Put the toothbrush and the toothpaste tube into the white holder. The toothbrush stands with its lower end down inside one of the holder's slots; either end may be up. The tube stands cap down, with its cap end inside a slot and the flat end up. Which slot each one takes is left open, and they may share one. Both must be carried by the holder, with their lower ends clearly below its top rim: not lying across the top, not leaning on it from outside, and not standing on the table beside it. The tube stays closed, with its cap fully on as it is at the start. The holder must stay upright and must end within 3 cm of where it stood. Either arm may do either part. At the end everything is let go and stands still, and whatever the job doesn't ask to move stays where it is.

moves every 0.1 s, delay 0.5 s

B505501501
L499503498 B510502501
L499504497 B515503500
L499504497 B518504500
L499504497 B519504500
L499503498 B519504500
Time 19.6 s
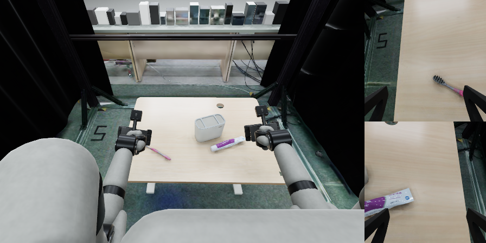C546 R581660386513565575598480500089e571610269 L444664384488566574598519499089e453610267

L499503498 B519504500
L499502499 B519504500
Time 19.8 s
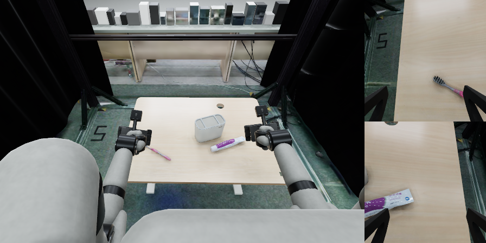C546 R581660387513565575598480500089e571610269 L444664384488566574598519499089e453610267

B519504500
B519504500
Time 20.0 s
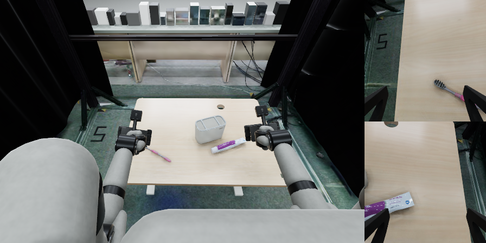C546 R585658386513565575598480500089e576608269 L448662384488566574598519499089e457608266

B519504500
B519504500
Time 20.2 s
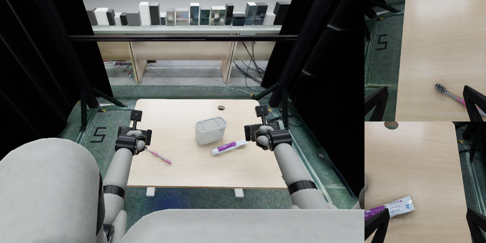C546 R583655384513565575598480500089e573604266 L446658382488566574598519499089e454605264

B519504500
B519504500
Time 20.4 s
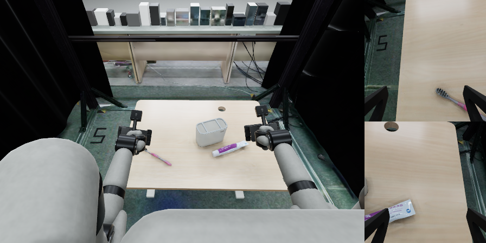C546 R584653385514565575598480499089e572603267 L447657384489566575598519498089e454603266

B519504500
B519504500
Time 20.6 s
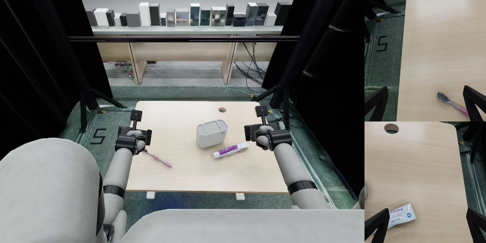C547 R585652388513565575598480500089e574601271 L448656386488566574598519499089e456602269

B519505500
B519505500
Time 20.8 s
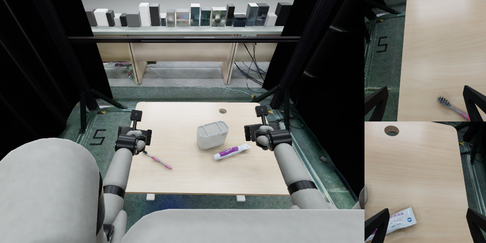C546 R586653386513565575598480500089e576602268 L449657384488566574598519499089e457603266

B519505500
B519504500
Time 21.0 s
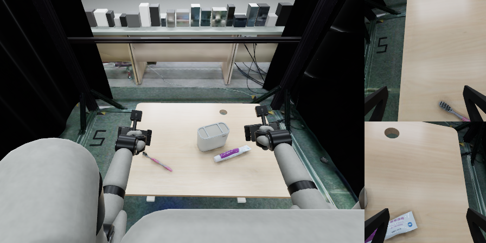C546 R580657386514565575598480499089e569606269 L443660386489566575598519498089e451607268

B519504500
B519504500
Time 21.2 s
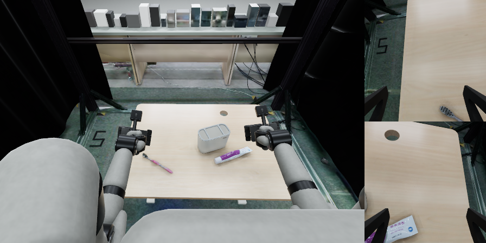C545 R585652388513565575598480500089e575601271 L448656386488566574598519499089e457602269

B519504500
B519504500
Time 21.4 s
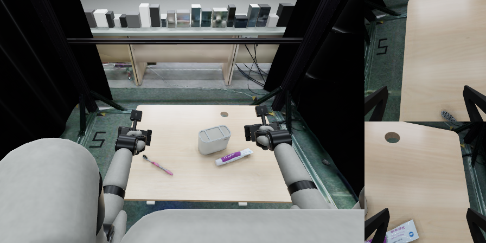C546 R582657384513565575598480500089e572606267 L445661382488566574598519499089e453607265

B519504500
B519504500
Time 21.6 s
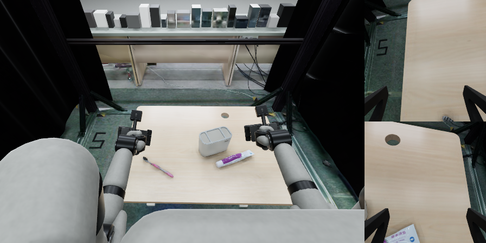C546 R588650386513565575598480500089e578599269 L451653384488566574598519499089e460600267

B519504500
B519504500
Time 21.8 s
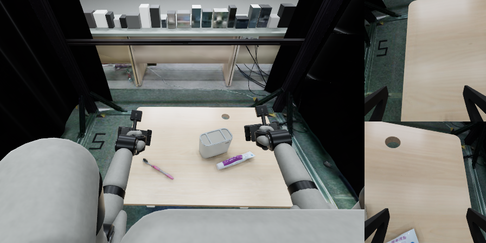C546 R587654388513565575598480500089e577604270 L450658385488566574598519499089e459604268

B519504500
B519504500
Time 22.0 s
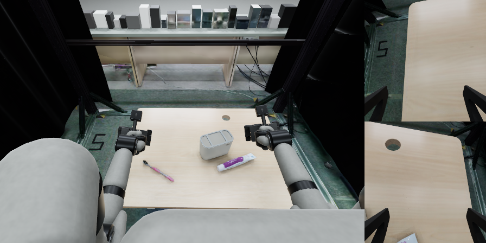C546 R583653384514565575598480499089e572602266 L446656383489566574598519498089e453603266

B519505500
B519505500
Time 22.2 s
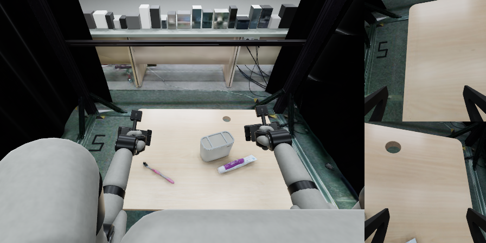C547 R588654388512565575598480501089e579603271 L451658385487566574598519500089e461604267

B519505500
B519504500
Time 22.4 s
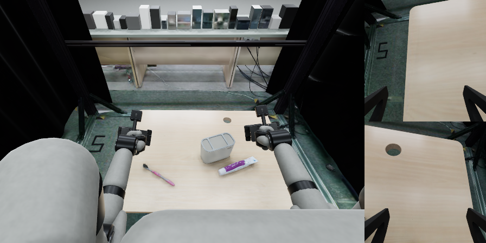C546 R586654386513565575598480500089e576603268 L449658383488566574598519499089e457604266

B519504500
B519504500
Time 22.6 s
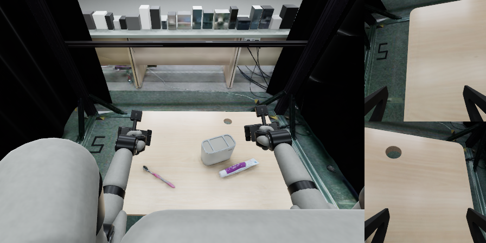C547 R583656383514565575598480499089e572605265 L446660382489566574598519498089e454606264

B519504500
B519504500
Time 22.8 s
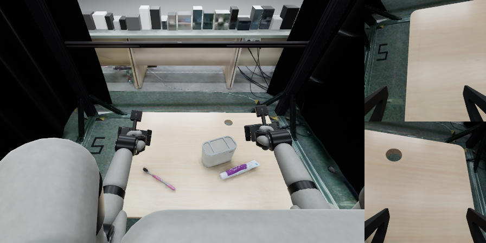C547 R583658387513565575598480500089e573607269 L446662385488566574598519499089e454608267

B519504500
B519504500
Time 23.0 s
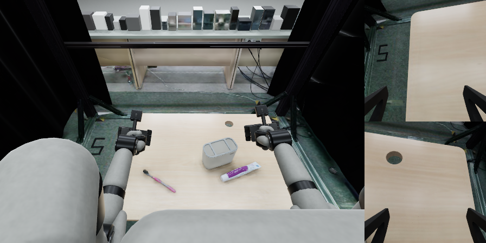C546 R584653385513565575598480501089e575602268 L447657382487566574598519500089e457603265

B519504500
B519504500
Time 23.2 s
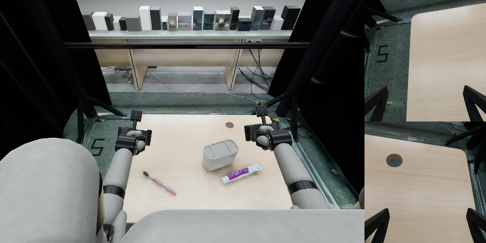C546 R583654386513565575598480501089e573603268 L445657383487566574598519500089e455604266

B519504500
B514504500
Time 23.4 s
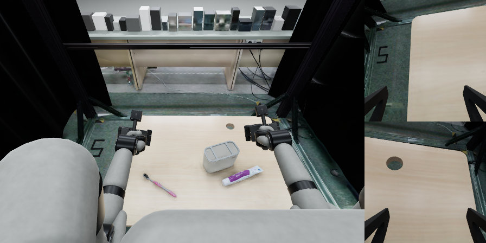C546 R584657387512565575598480501089e575606269 L447661383487566574598519500089e457607266

B509503500
hold
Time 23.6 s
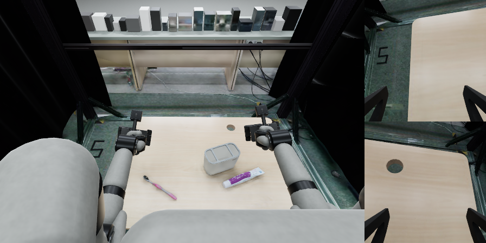C546 R584653381513565575598480501089e574602263 L447656377487566574598519500089e456602260

hold
hold
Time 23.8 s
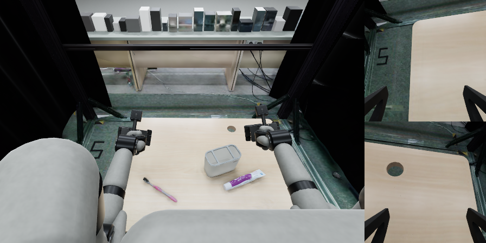C546 R584654383513565575598480500089e574603266 L447658380488566574598519499089e456604263

hold
R500500497499496499485 L501501497499504501470
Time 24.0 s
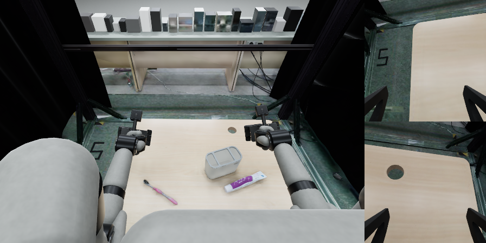C546 R584655384514565575598480499089e573604266 L447659382488566574598519498089e455605265

R499499494497493498485 L503502493498508502470
R500498490495488496492 L505503489497515503482
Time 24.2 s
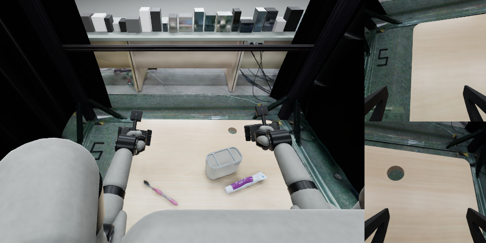C546 R584655383514565575598480499089e573604266 L447659382488566574598519498089e455605265

R499500486494484495500 L507506485496518504500
R502500483494483494500 L505508481495519505500
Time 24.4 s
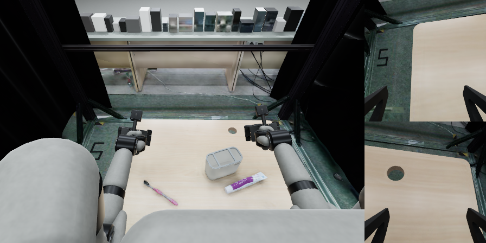C546 R584655383514565575598480499089e573604266 L447659382488566574598519498089e455605265

R503502481493484494500 L506507481495519505500
R501505478492483494500 L508506480496520505500
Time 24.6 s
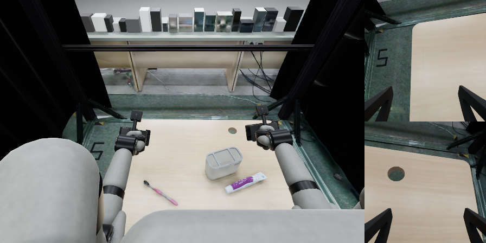C546 R584654383512565575598479502078e574604265 L447659382490566574598519495068e453604264

R501507477492483494500 L509506479496520505500
R502507476493484494500 L509508477496520504500
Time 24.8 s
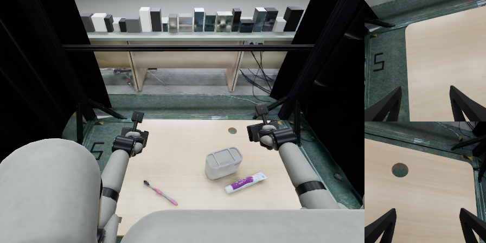C546 R583653382506567574597477512073e579602264 L449659379498568574597521484057e449603262

R502508476493484494500 L509508477496520504500
R500509476493483495500 L509508477495519505500
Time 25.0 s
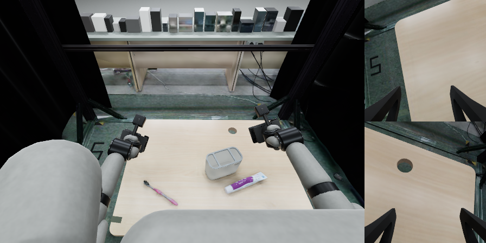C546 R583651379500569573594474524074e585600262 L450661376505570571593523471058e444602260

R501510476493483494500 L510508477495519505500
R501510477494483494500 L510506478496520504500
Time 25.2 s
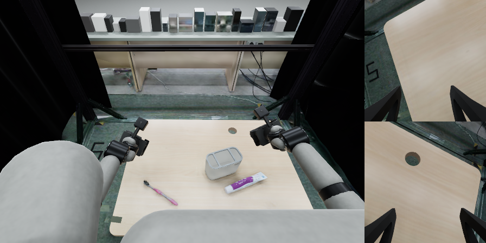C546 R582651376494572569589473537074e591597260 L452662372512572568588524458058e439599258

R501510477494483494500 L509506478496520504500
R501510479493483494500 L509506478496520505500
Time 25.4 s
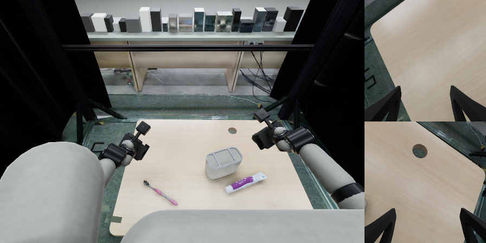C546 R582652372490576564583471547074e596594259 L454663368519575564580525446058e434597256

R501511480493483494500 L510505480496520505500
R502509483494483494500 L508503482496520504500
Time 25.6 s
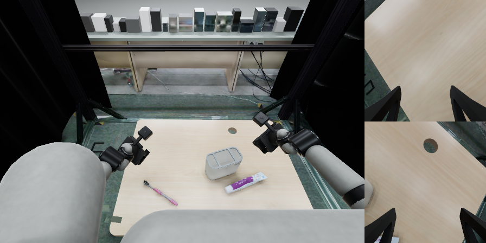C546 R582653368485579559576471558074e600590257 L456666363525578558572525435058e430594255

R506507487495483494500 L507504483496520504500
R507509487495484494500 L505505483496519505500
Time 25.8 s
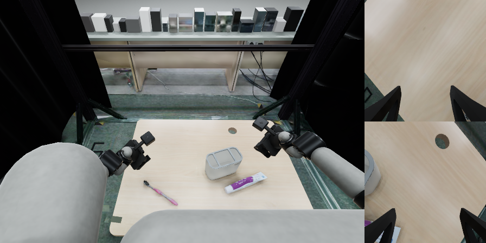C546 R582655364481582554568471568074e604587256 L459668358531580551562524425058e427591255

R505510487495484494500 L506506482496519505500
R504510488495483494500 L506504484496519504500
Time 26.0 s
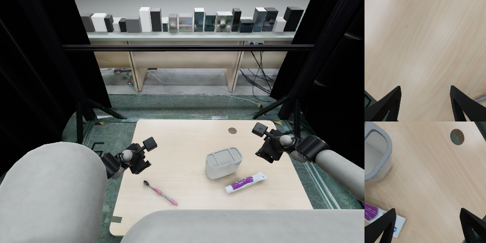C546 R580658358477585547558473577074e607584256 L461669353535583544551523417058e425589255

R505509490495483494500 L504504485496519504500
R506508491495484494500 L503504487496520505500
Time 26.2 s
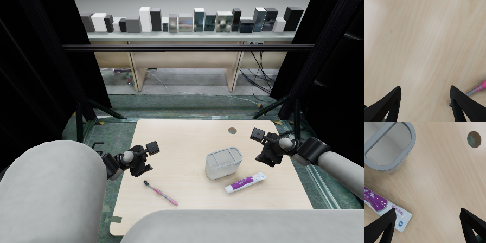C546 R580659355474588541547475585074e609581256 L463670349539584537538522410058e423586255

R505508492495484494500 L504503488496519504500
R504504497497490496500 L503501494498511503500
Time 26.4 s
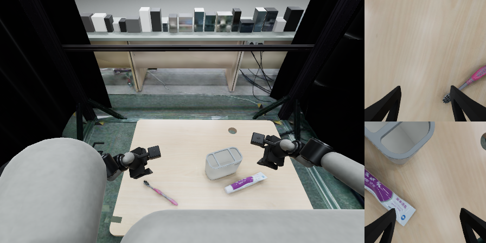C546 R580662352473590534536477590074e610579257 L465671346541587529525520405058e422584257

R503503499497491496500 L504500496498511502500
R501503498496489496500 L506502494497514502500
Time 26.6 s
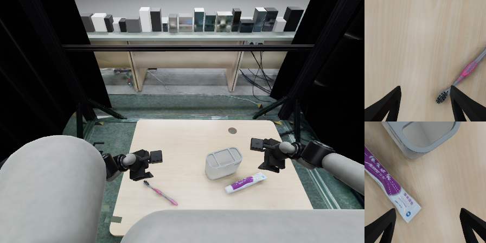C546 R579664349472592529527478594074e610577257 L466672343542588523515519403058e422583258

R502503498497490496500 L505501495497512502500
R503502499497489496500 L505500497498513502500
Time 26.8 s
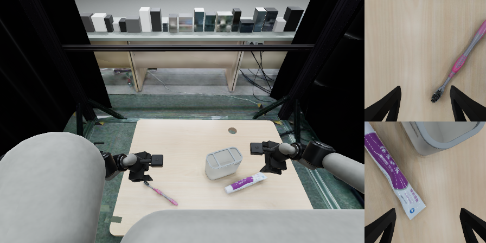C546 R580666346473594520512482598074e610576259 L466673339541590513498515401058e421582260

R502504498496487496500 L505501495497516503500
R502503500497490497500 L504501497497512502500
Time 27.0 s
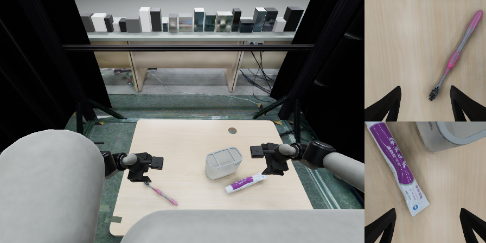C546 R580667345474595516505485599074e610576260 L466674338540591508490514401058e421581261

R502501501497489496500 L505499498497513502500
R503501500495485495500 L504500497497517503500
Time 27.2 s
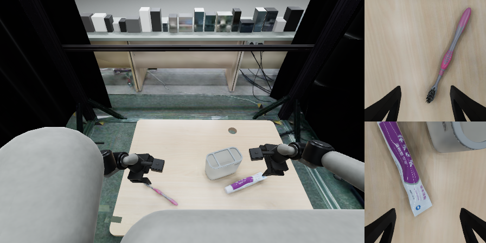C546 R580668344475596511497488599074e610576261 L467674336539592503481511402058e422581262

R502500501496487495500 L504500498497516503500
R501499504497490497500 L504499501498512502500
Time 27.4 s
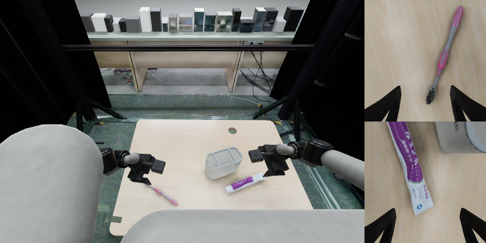C546 R580669343477597507488490599074e609576262 L467675335537593497472509405058e423581264

R501499503499495498500 L503499501499507501500
R503499503 L502499501
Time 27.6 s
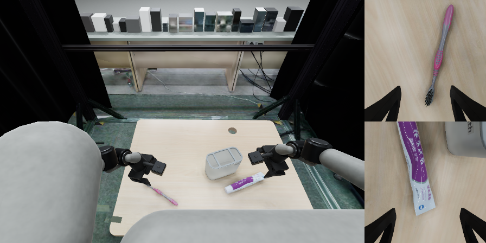C546 R580670342478598503481493598074e608576264 L468675334536593492463506407058e424581266

R502499502 L502500500
R502499503
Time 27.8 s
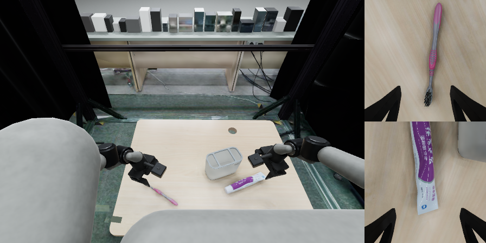C546 R580671341482598497471498596074e607576266 L468675333532594486453503412058e425581269

R502498503 L502500499
R502498502 L502500499
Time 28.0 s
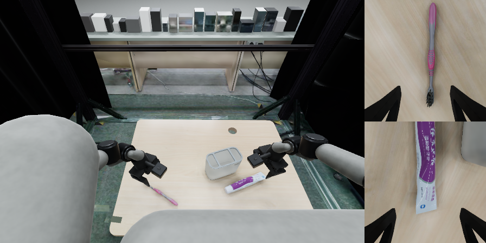C546 R580671341483598494465500594074e606576267 L468675333530594483447501415058e426581270

R502499502
R502499502
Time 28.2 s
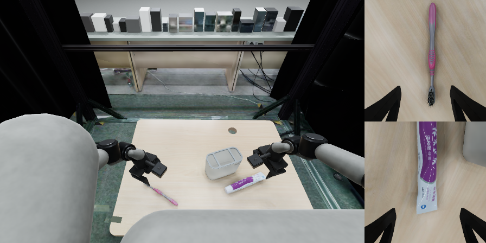C546 R580671341483598494465500594074e606576268 L468675334530594482446501416058e427581271

R501499502
hold
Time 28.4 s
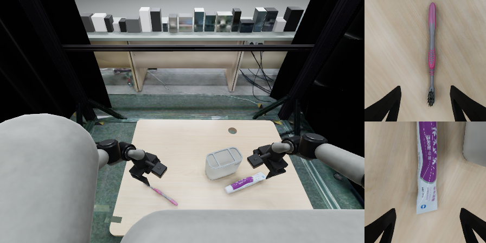C546 R580671341483598494465500594074e606576268 L468675334530594482446501416058e427581271

hold
hold
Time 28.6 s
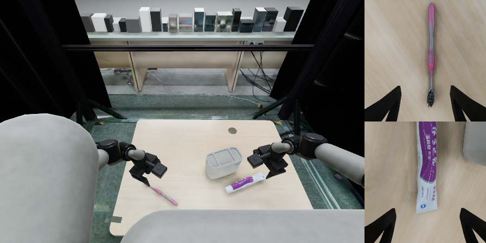C546 R580671341484598494465500594074e606576268 L468675333529594482446501416058e427581271

hold
R495506497499500500484 L500506497500500500473
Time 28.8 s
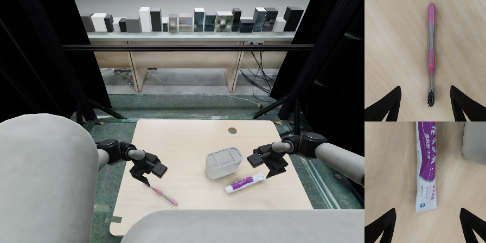C546 R580671342484599494465500594074e606576268 L469675333529594482446501416058e427581271

R490512494499500500484 L500512494500500500474
R486523491499500501490 L502524490500499499484
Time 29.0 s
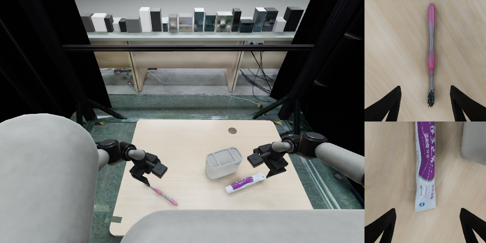C546 R580671342484599494465500593074e606576268 L469675333529594482446501416058e427581271

R487529489 L503530490
R491525488 L504524490
R492525488 L504513497
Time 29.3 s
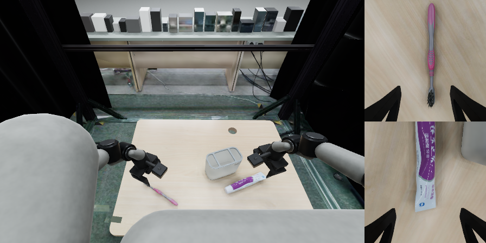C546 R580671342484599494464500593071e606576268 L469675333529594482445501416053e427581271

R496524492 L501507502
R497524492 L500505504
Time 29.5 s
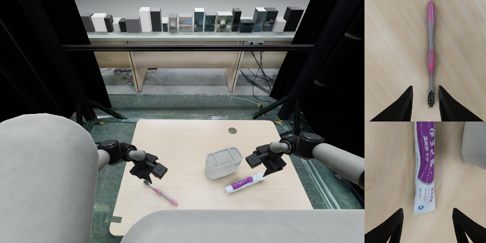C546 R579672342485599495464500593056e605577269 L468677333529594482445501417030e428582271

R497517493 L499504503
R496515493 L500505503
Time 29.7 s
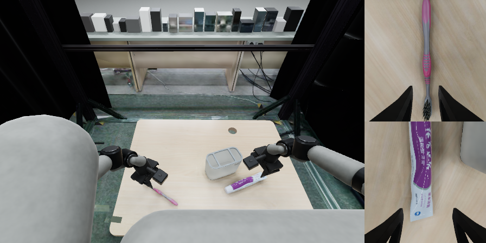C546 R578676342485599495465499594056e603579269 L469683330529594481445500417030e430584271

R497515493 L500506502
R498515492 L500507501
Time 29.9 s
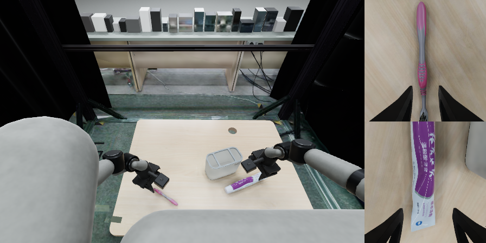C546 R577680341485599495464500593056e601581270 L470686328529594480445500417030e431586271

R497514492 L501506502
R497512493 L500506502
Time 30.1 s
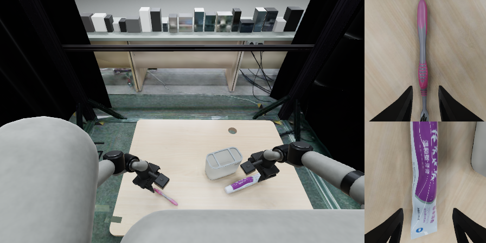C546 R577683341485599494464500593056e600582270 L470687328529594481445500417030e432587271

R497513492 L500505502
R497513493 L500506502
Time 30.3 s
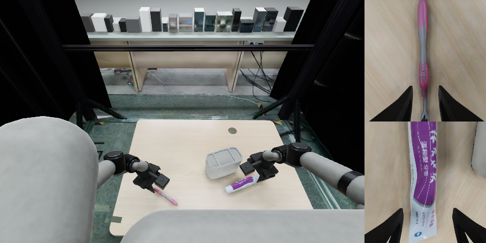C546 R577684341485599495464500593056e598583271 L470688329529594481445500417030e433587271

R498510493 L500504502
R498507493 L500501502
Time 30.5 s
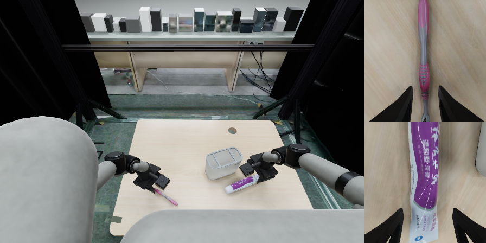C546 R577686341485599494464500593056e597584272 L470689329529594481445500417030e433588272

R498505494 L499500502
R498505494 L498500502
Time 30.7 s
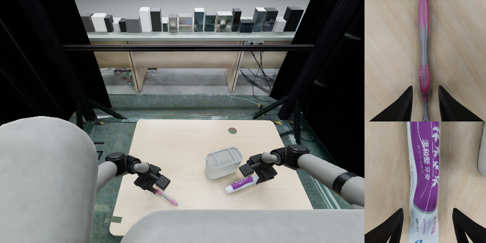C546 R577687341485599494464500593056e597585272 L470690329529594481445500417030e434588272

R498505494 L498500502
R498505494 L499500502
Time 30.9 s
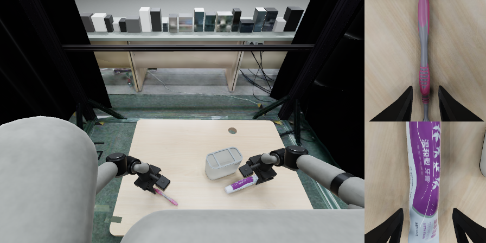C546 R576689341485599494464500593056e595585272 L471691329529594481445500417030e435588272

R498504495
R499502497
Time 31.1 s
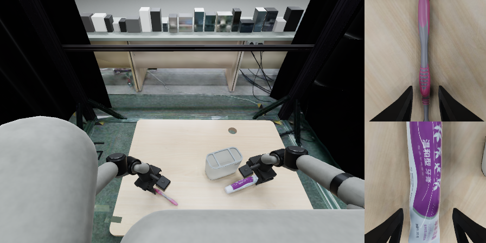C546 R576689341485599494464500593056e595586272 L471691329529594481445500417030e435589272

hold
hold
hold
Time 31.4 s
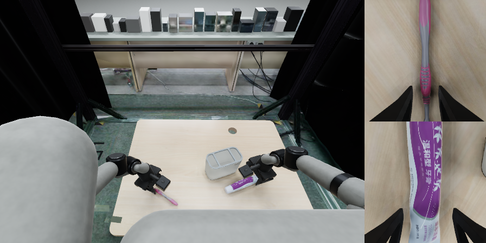C546 R576689340484599494464500593056e595586272 L471691329529594481445501416030e435589272

hold
R500501500500500500460 L499500500500500500469
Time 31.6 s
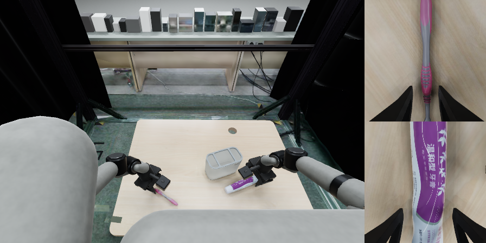C546 R576690340484598494464500593056e595586272 L471691329530594482445501416030e435589272

R500501500500500500460 L499500500500500500469
R500500500500500500460 L499500500500500500482
R500500500500500500466 L500501500500500500491
R500500500500500500466 L500501500500500500491
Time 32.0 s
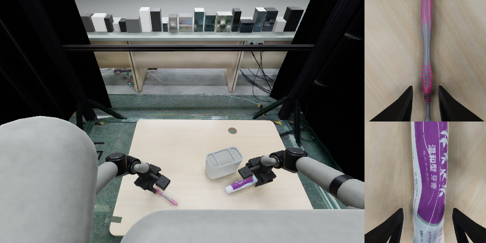C546 R576690339484598493464500593056e595586272 L471691329530594482445501416030e435589272

R500500500500500500466 L500500500500500500491
R503492499501499499490 L500492500501501501491
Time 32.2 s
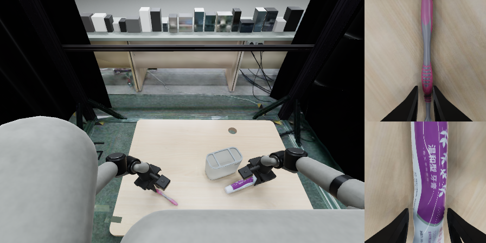C546 R576690339484598493464500593039e595586272 L471691329530594482445501416013e435589272

R507484497502499498490 L499485500502501501491
R510474498507496497490 L502477500506504502491
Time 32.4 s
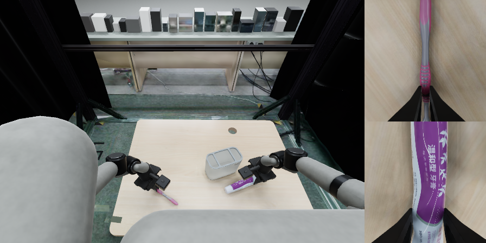C546 R576690339484598494464500593034e595586272 L471691329530594482446501416009e435589272

R511469498510494497490 L503475499509506504491
R508466500513491496490 L511471501512509505491
R507465501514490495490 L513471502514510506491
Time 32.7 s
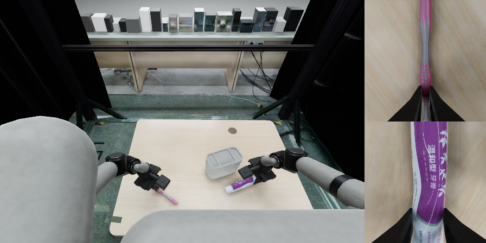C546 R576690339484599494464500593034e596586271 L471690330530594483445502416009e435588272

R501464504515489494490 L518470505515510505491
R500463506516489494490 L521469507515510505491
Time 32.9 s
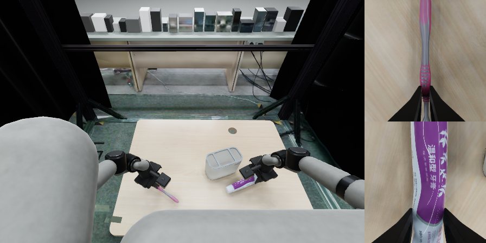C546 R577686339485599497462498593034e599584269 L471686331529595486444505417009e432586271

R495463508516489494490 L525469508515511505491
R493464510516489494490 L529468509516511505491
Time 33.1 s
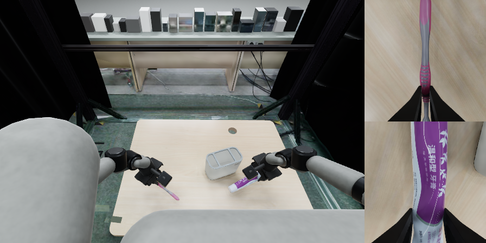C546 R578680339487599504458491590034e605579266 L473679332527596492440510420009e427583269

R489465512516489495490 L530468513517510505491
R487464514516489495490 L531469513516510505491
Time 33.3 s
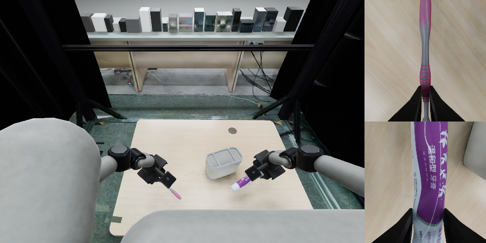C546 R578672340490599513451484586034e610574263 L477673333523597500434516426009e424580267

R485465515517489495490 L532471512516510505491
R483465517517489495490 L535470514516510505491
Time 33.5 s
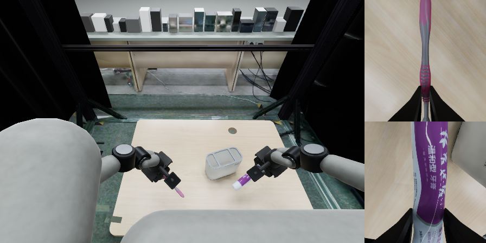C546 R577665341492597523444476579034e613569261 L482667334520598508429521433009e422578266

R483467517517489495490 L537471513516510504491
R482468517517488495490 L535473513516510504491
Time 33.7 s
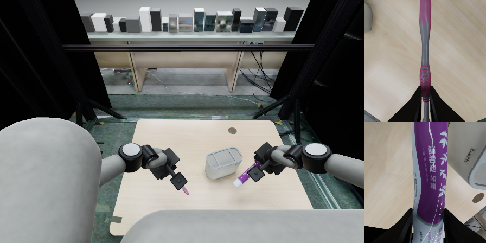C546 R575659343494594533437471572034e615565259 L488661336519596519423526441009e422578266

R482470517517488495490 L532476512516510504491
R481472516517489495490 L532477512516511504491
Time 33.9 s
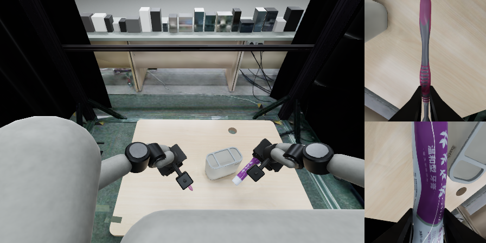C546 R572652345494590542431466563034e616562258 L493655338517594528418529450009e422577266

R481474515517489495490 L530478510516511504491
R481476514517489496490 L530480510516511504491
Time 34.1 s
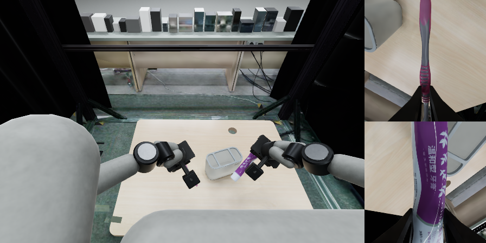C546 R569648347494587550426463556034e617561258 L498651340516592535415531458009e423578267

R482480512517489496490 L526483508516511504491
R482483510516489496490 L524485507516511504491
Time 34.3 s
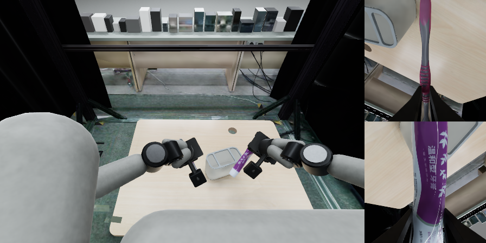C546 R565641350492579560419459543034e617560258 L506645343516587547411533470009e426580269

R485487508516489496490 L520489506516511505491
R488488508516489496490 L518490505516511505491
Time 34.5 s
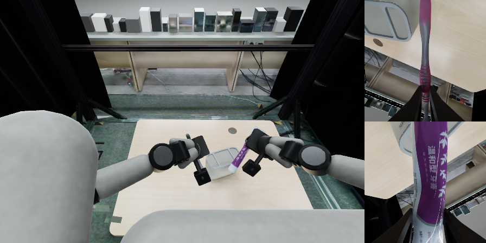C546 R562636353490572568414459531034e617560258 L511641346517582555408533480009e428581270

R493493506514491496490e497504502 L514493503514510504491
R494494504512492497490e497504502 L510495502512509503491
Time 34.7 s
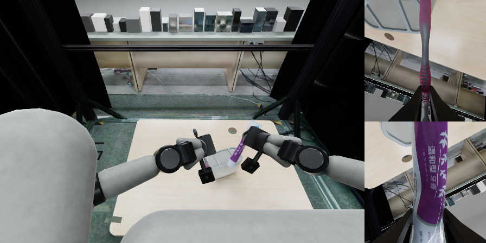C546 R559632356487564576411459520034e617561258 L516636348519575563406532490009e430581272

R495493505511492497490 L508496502510507503491e500491509
R498486511516492496490 L507495502513508503491e500487511
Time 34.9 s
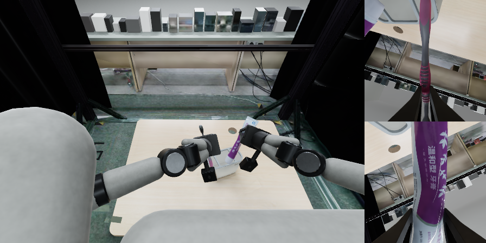C546 R555628358483556581408460507034e616563257 L520634349522568570404530501009e431582273

R496491506517490496490 L506493504516510504491
R498498501513491496490 L504495504514508504491
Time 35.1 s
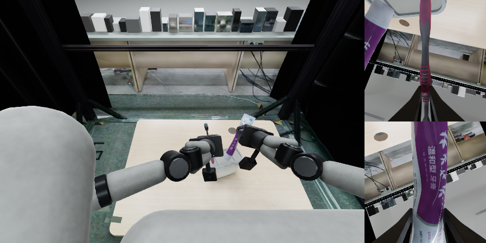C546 R553627359478548585407463497034e616565257 L523632350525561575404526511009e432582273

R499499501510493497490 L503499500510507503491
R499496503506497499490 L502500499505504501491e501486512
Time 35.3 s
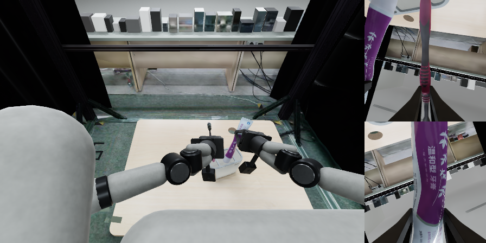C546 R552628358474543586407465489034e615566257 L525632350528556578404522519009e432581274

R500497503 L501497503503501501491
R499497502 L502494504
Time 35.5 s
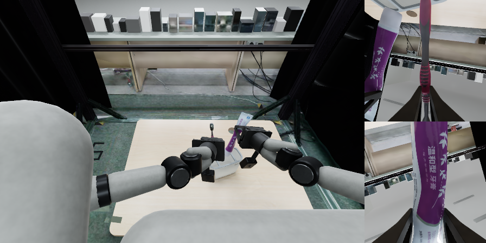C546 R551624360469534589407470479034e615567257 L526631351532549581405518526009e432579276

R499497502 L503497501
R500497502 L502499500
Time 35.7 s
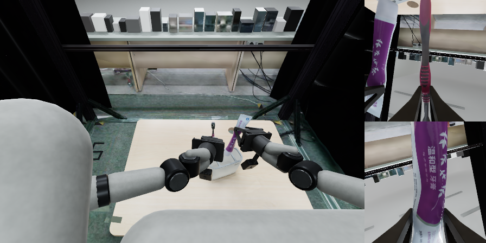C546 R551625360465529589407474473034e614569257 L526630351534544583406514531009e432579276

R500498502
R500498502 L502499499
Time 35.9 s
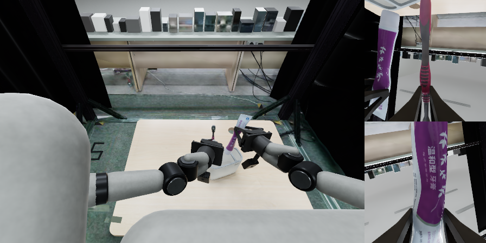C546 R551625360463526589408476469034e614570257 L526631350537541583407511535009e432575278

R500497501
R500498501
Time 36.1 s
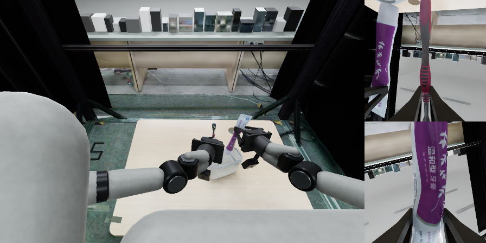C546 R551625360463526589408476469034e614570257 L527630351537540584407511535009e432575279

hold
hold
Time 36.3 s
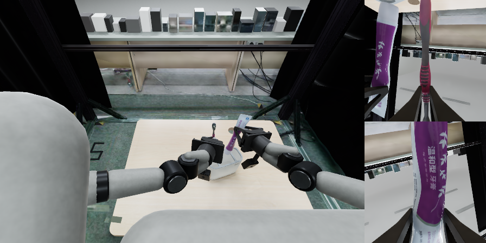C546 R551625360463525589408476469034e613570257 L527630351536540584407511535009e432575279

R500504500 L500501501500501499491
R500508499501500499490 L499502501
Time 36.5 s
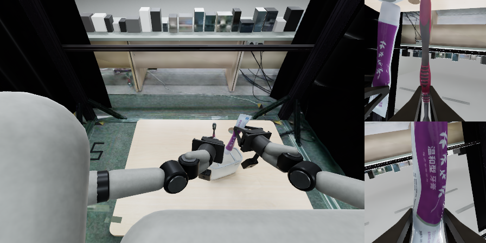C546 R550624360463525589408476469034e613570257 L527630351536540584407511535009e432575279

R498518498 L499505501
R496526496 L499507500499501499491e504489511
R493532494 L500509499e506487514
R492532495e487517505 L501507501
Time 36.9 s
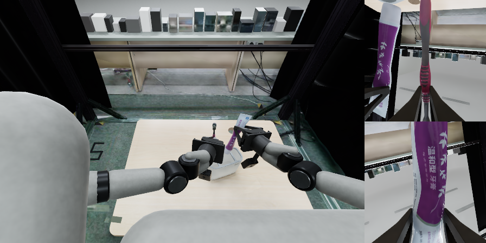C546 R550624360463525590408476469034e613570257 L527630351536540584407511535009e432575279

R491533495e485516508 L502505504
R490533496 L503510500
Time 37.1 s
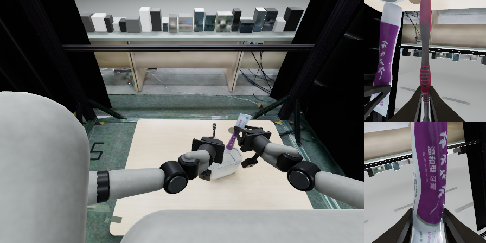C546 R551625361464524590408478469034e613572257 L527630351537540584407511535009e432575279

R491522503 L501513499e509496510
R491522502 L501514498e511494512
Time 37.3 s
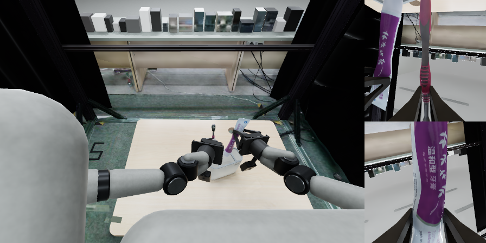C546 R550631360464524590408478469034e611575257 L527632350537541583407513535009e433574281

R491524498e485509513 L502513499
R492521498 L503509504
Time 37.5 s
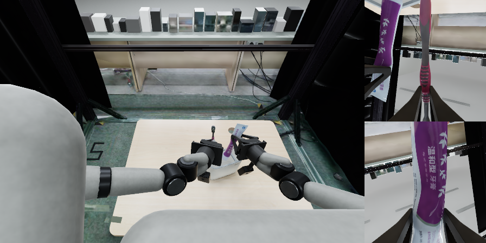C546 R549639358464525590407477470034e608579257 L527633351538540583407512536009e434572282

R495506506 L503513500
R498499509 L502515499e513499509
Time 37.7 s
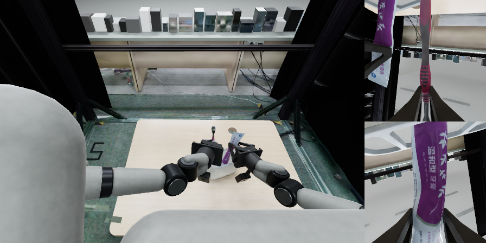C546 R548645358464525590407478469034e605582258 L527635351538540584407513536009e435573283

R497498505502499500527e497494515 L502516497e515498511
R498499503501499500527e498491516 L503515499
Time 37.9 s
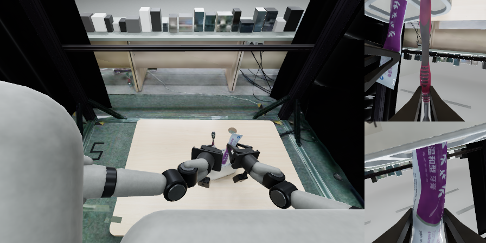C546 R547651357465525590407477470034e602585259 L527639349538541583408512536009e437572285

R502496508501499500524 L503510504
R506494511501500500506 L503514500
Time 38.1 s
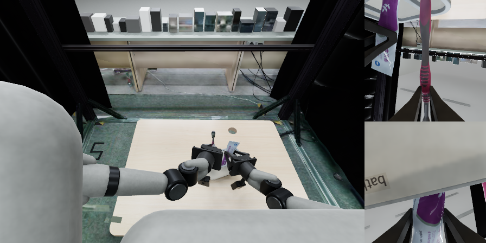C546 R546656355464527590408477470034e599587260 L527640351538540584407512536009e439573286

R509491500 L503517498e515503506
R511488491e513478508 L503517497e517501508
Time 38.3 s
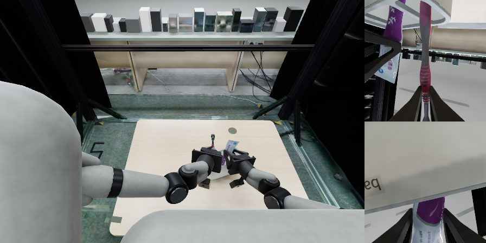C546 R545656356464525590408477469034e598587262 L527645349538541583407513536009e441573287

R516481483e519469507 L504513498
R520476483 L504506503
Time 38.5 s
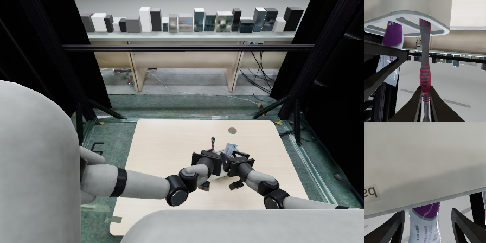C546 R544657355463525589408477468056e598586264 L528647350538540583407512536009e443574288

R524475487 L503508500
R523478485 L501508500e511500505
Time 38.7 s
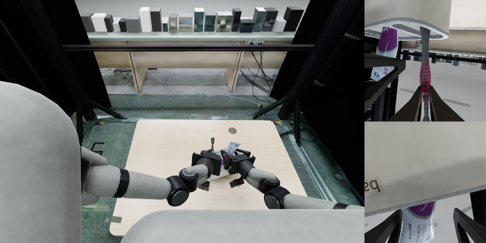C546 R546656357463524590408477468059e598585265 L528650350537540584407512535009e445575288

R521482483e514471499 L502509498e512499506
R521483486e511472502 L503507498
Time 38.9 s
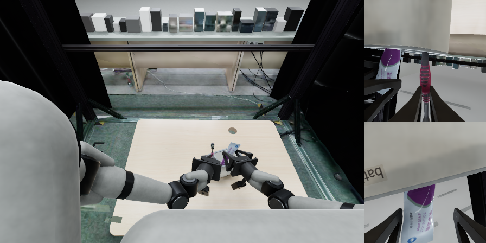C546 R546654354462524589408475468059e600583265 L528654348538541583407512536009e447575289

R520483494 L503501503
R513486501 L501502500
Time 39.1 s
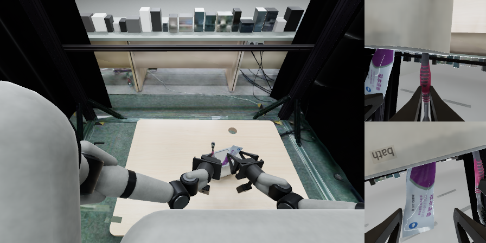C546 R549651349462525589408476468059e604577265 L528654349538540583408512536009e449576289

R509490499 L500503500
R508493496 L500503500e507498504
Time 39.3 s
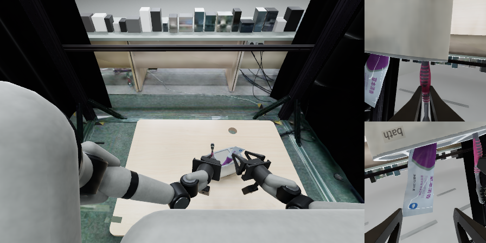C546 R553646345462524589408476468059e608571263 L528657348537541583407512536009e451576290

R509493496 L501503501e508497505
R509493498e501487506 L503503499
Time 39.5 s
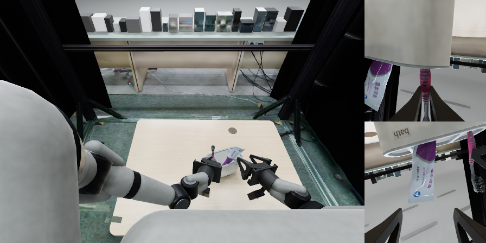C546 R557644341462525589408476468059e610566263 L529658348538540583408512536009e452576290

R506492498e500487507 L502499502
R507492501 L500501501
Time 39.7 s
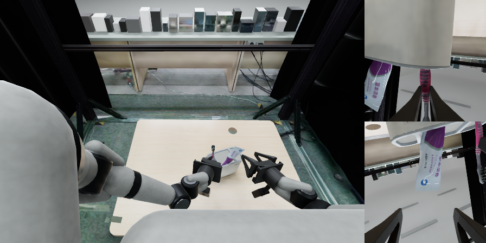C546 R559641341463524590408477468059e611564263 L529658348538540583408512536009e453576290

R508491503 L499502501
R508494500 L500502500
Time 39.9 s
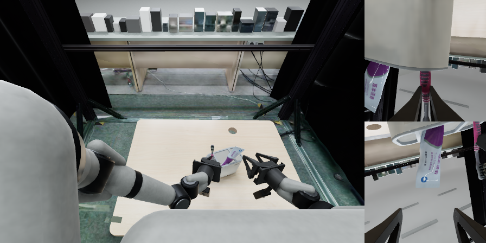C546 R561640340463524590408477468059e612562262 L529659348537540583407512536009e454576291

R505496500
R501496501
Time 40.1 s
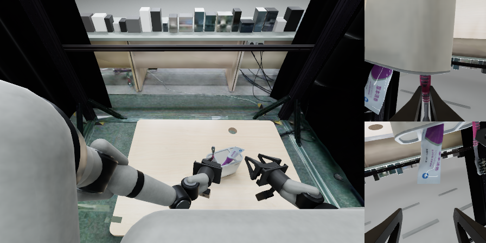C546 R561640337463525589408476469059e612560263 L529659348538540583408512536009e455576291

R500497501
R501497502
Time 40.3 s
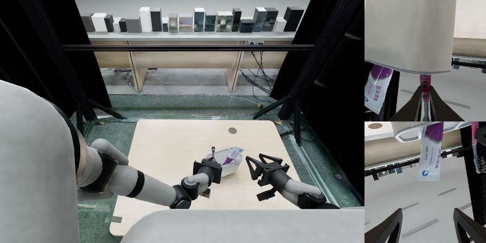C546 R562638338463524590408476468059e612559263 L529659348538540583408512536009e455576291

R501498502
R501498502
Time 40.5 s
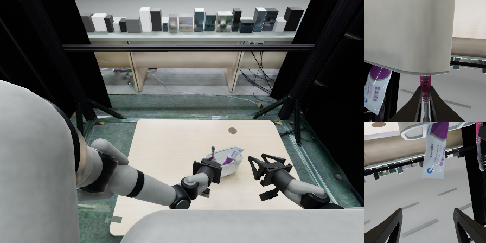C546 R564638337463525590408477468059e613558263 L529659348538540583408512537009e455576291

R500498501
hold
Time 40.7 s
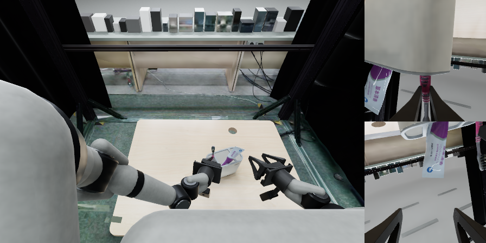C546 R564638337463524590408477468059e613558263 L529659348538540583408512537009e455576291

hold
hold
hold
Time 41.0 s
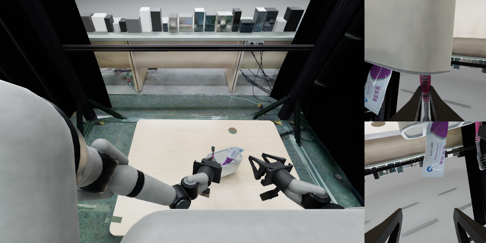C546 R564637337463524590408477468059e613558263 L529659348538540583408512537009e455576291

L500501501500500500522
L500502500500500500522
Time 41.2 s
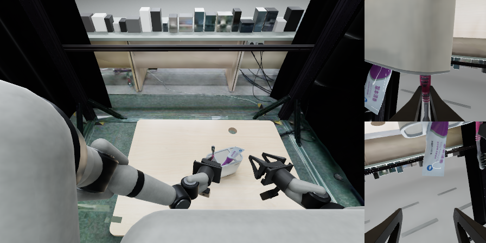C546 R564637338463524590408477468059e613557263 L529659349538540583408512537009e455576291

L500502500500499500518
L500502498
L497496492
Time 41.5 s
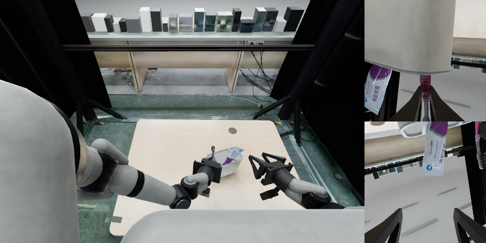C546 R564637338463524590408477468059e613557263 L529659349538540583408512536009e455576291

L493490487
L488483472
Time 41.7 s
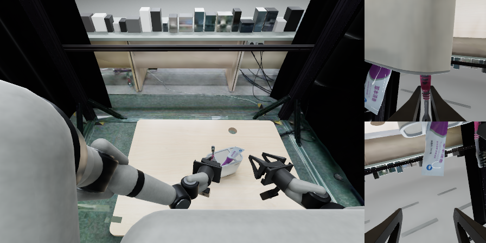C546 R564637338463524590408477468059e613557263 L529659349538540583408512537019e455576291

L479475468
L477471464e477469503
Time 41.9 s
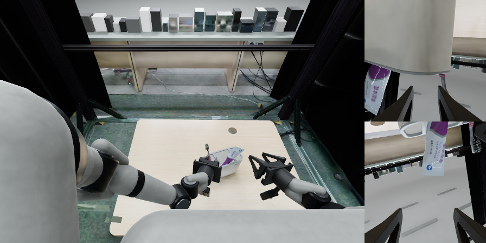C546 R564637338463524590408477468059e613557263 L529659349538540583408512536028e455576291

L476470465e479469502
L480473472
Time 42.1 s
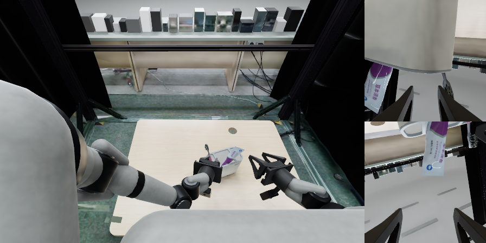C546 R564637338463524590408477468059e613557263 L530658347538540583408514535028e454576291

L484477477
L489489488
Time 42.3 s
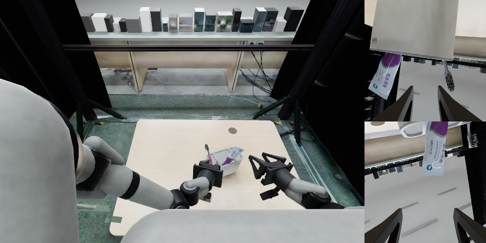C546 R564637338463524590408477468059e613557263 L528654341538540583408514536028e451572292

L493497496
L496501501
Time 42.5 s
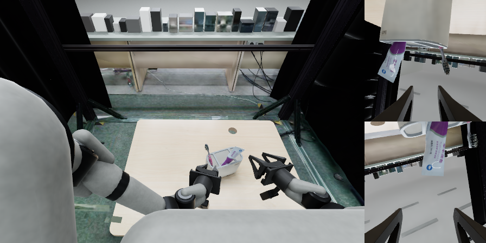C546 R564637338463524590408477468059e613557263 L524648333538541583408514536028e447567292

L496501500
L496500500
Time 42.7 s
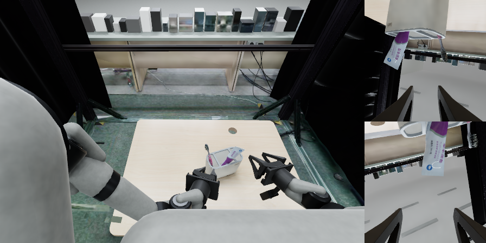C546 R564637338463524590408477468059e613557263 L521643327538540583408514536028e443563292

L496500500
L497500501
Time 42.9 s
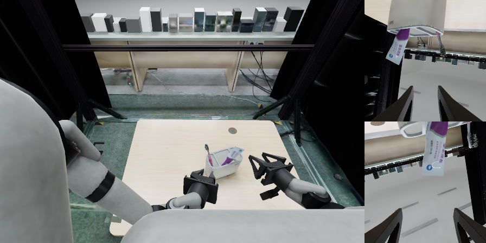C546 R564637338463524590408477468059e613557263 L520641325538541583408514536028e442561292

hold
hold
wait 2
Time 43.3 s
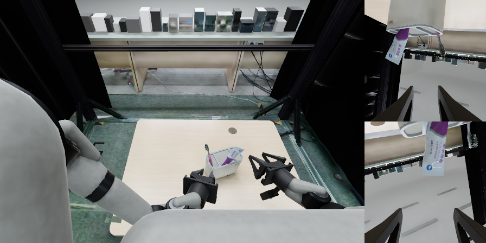C546 R564637338463524590408477468059e613557263 L520641325538540583408513536028e442561292

hold
hold
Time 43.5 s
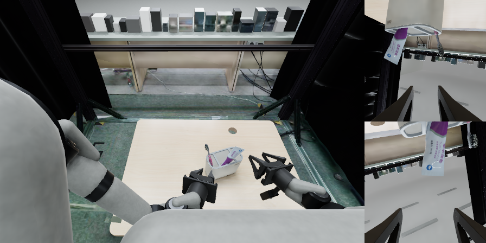C546 R564637338463524590408477468059e613557263 L519641325538540583407513536028e442561292

hold
hold
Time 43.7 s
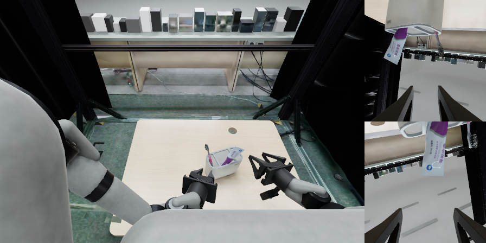C546 R564637338463524590408477468059e613557263 L519641325538540583407513536028e442561292

hold
hold
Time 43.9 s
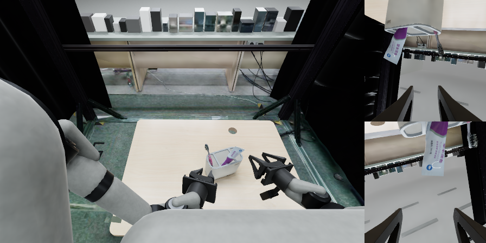C546 R564637338463524590408477468059e613557263 L519641325538540583407513536028e442561292

hold
hold
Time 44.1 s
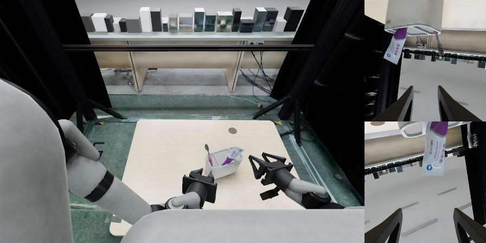C546 R564637338463524590408477468059e613557263 L519641325538540583407513536028e442561292

hold
hold
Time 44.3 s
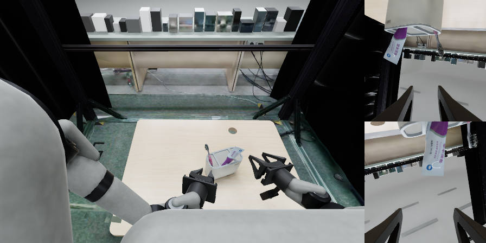C546 R564637338463524590408477468059e613557263 L519641325538540583407513536028e442560292

done
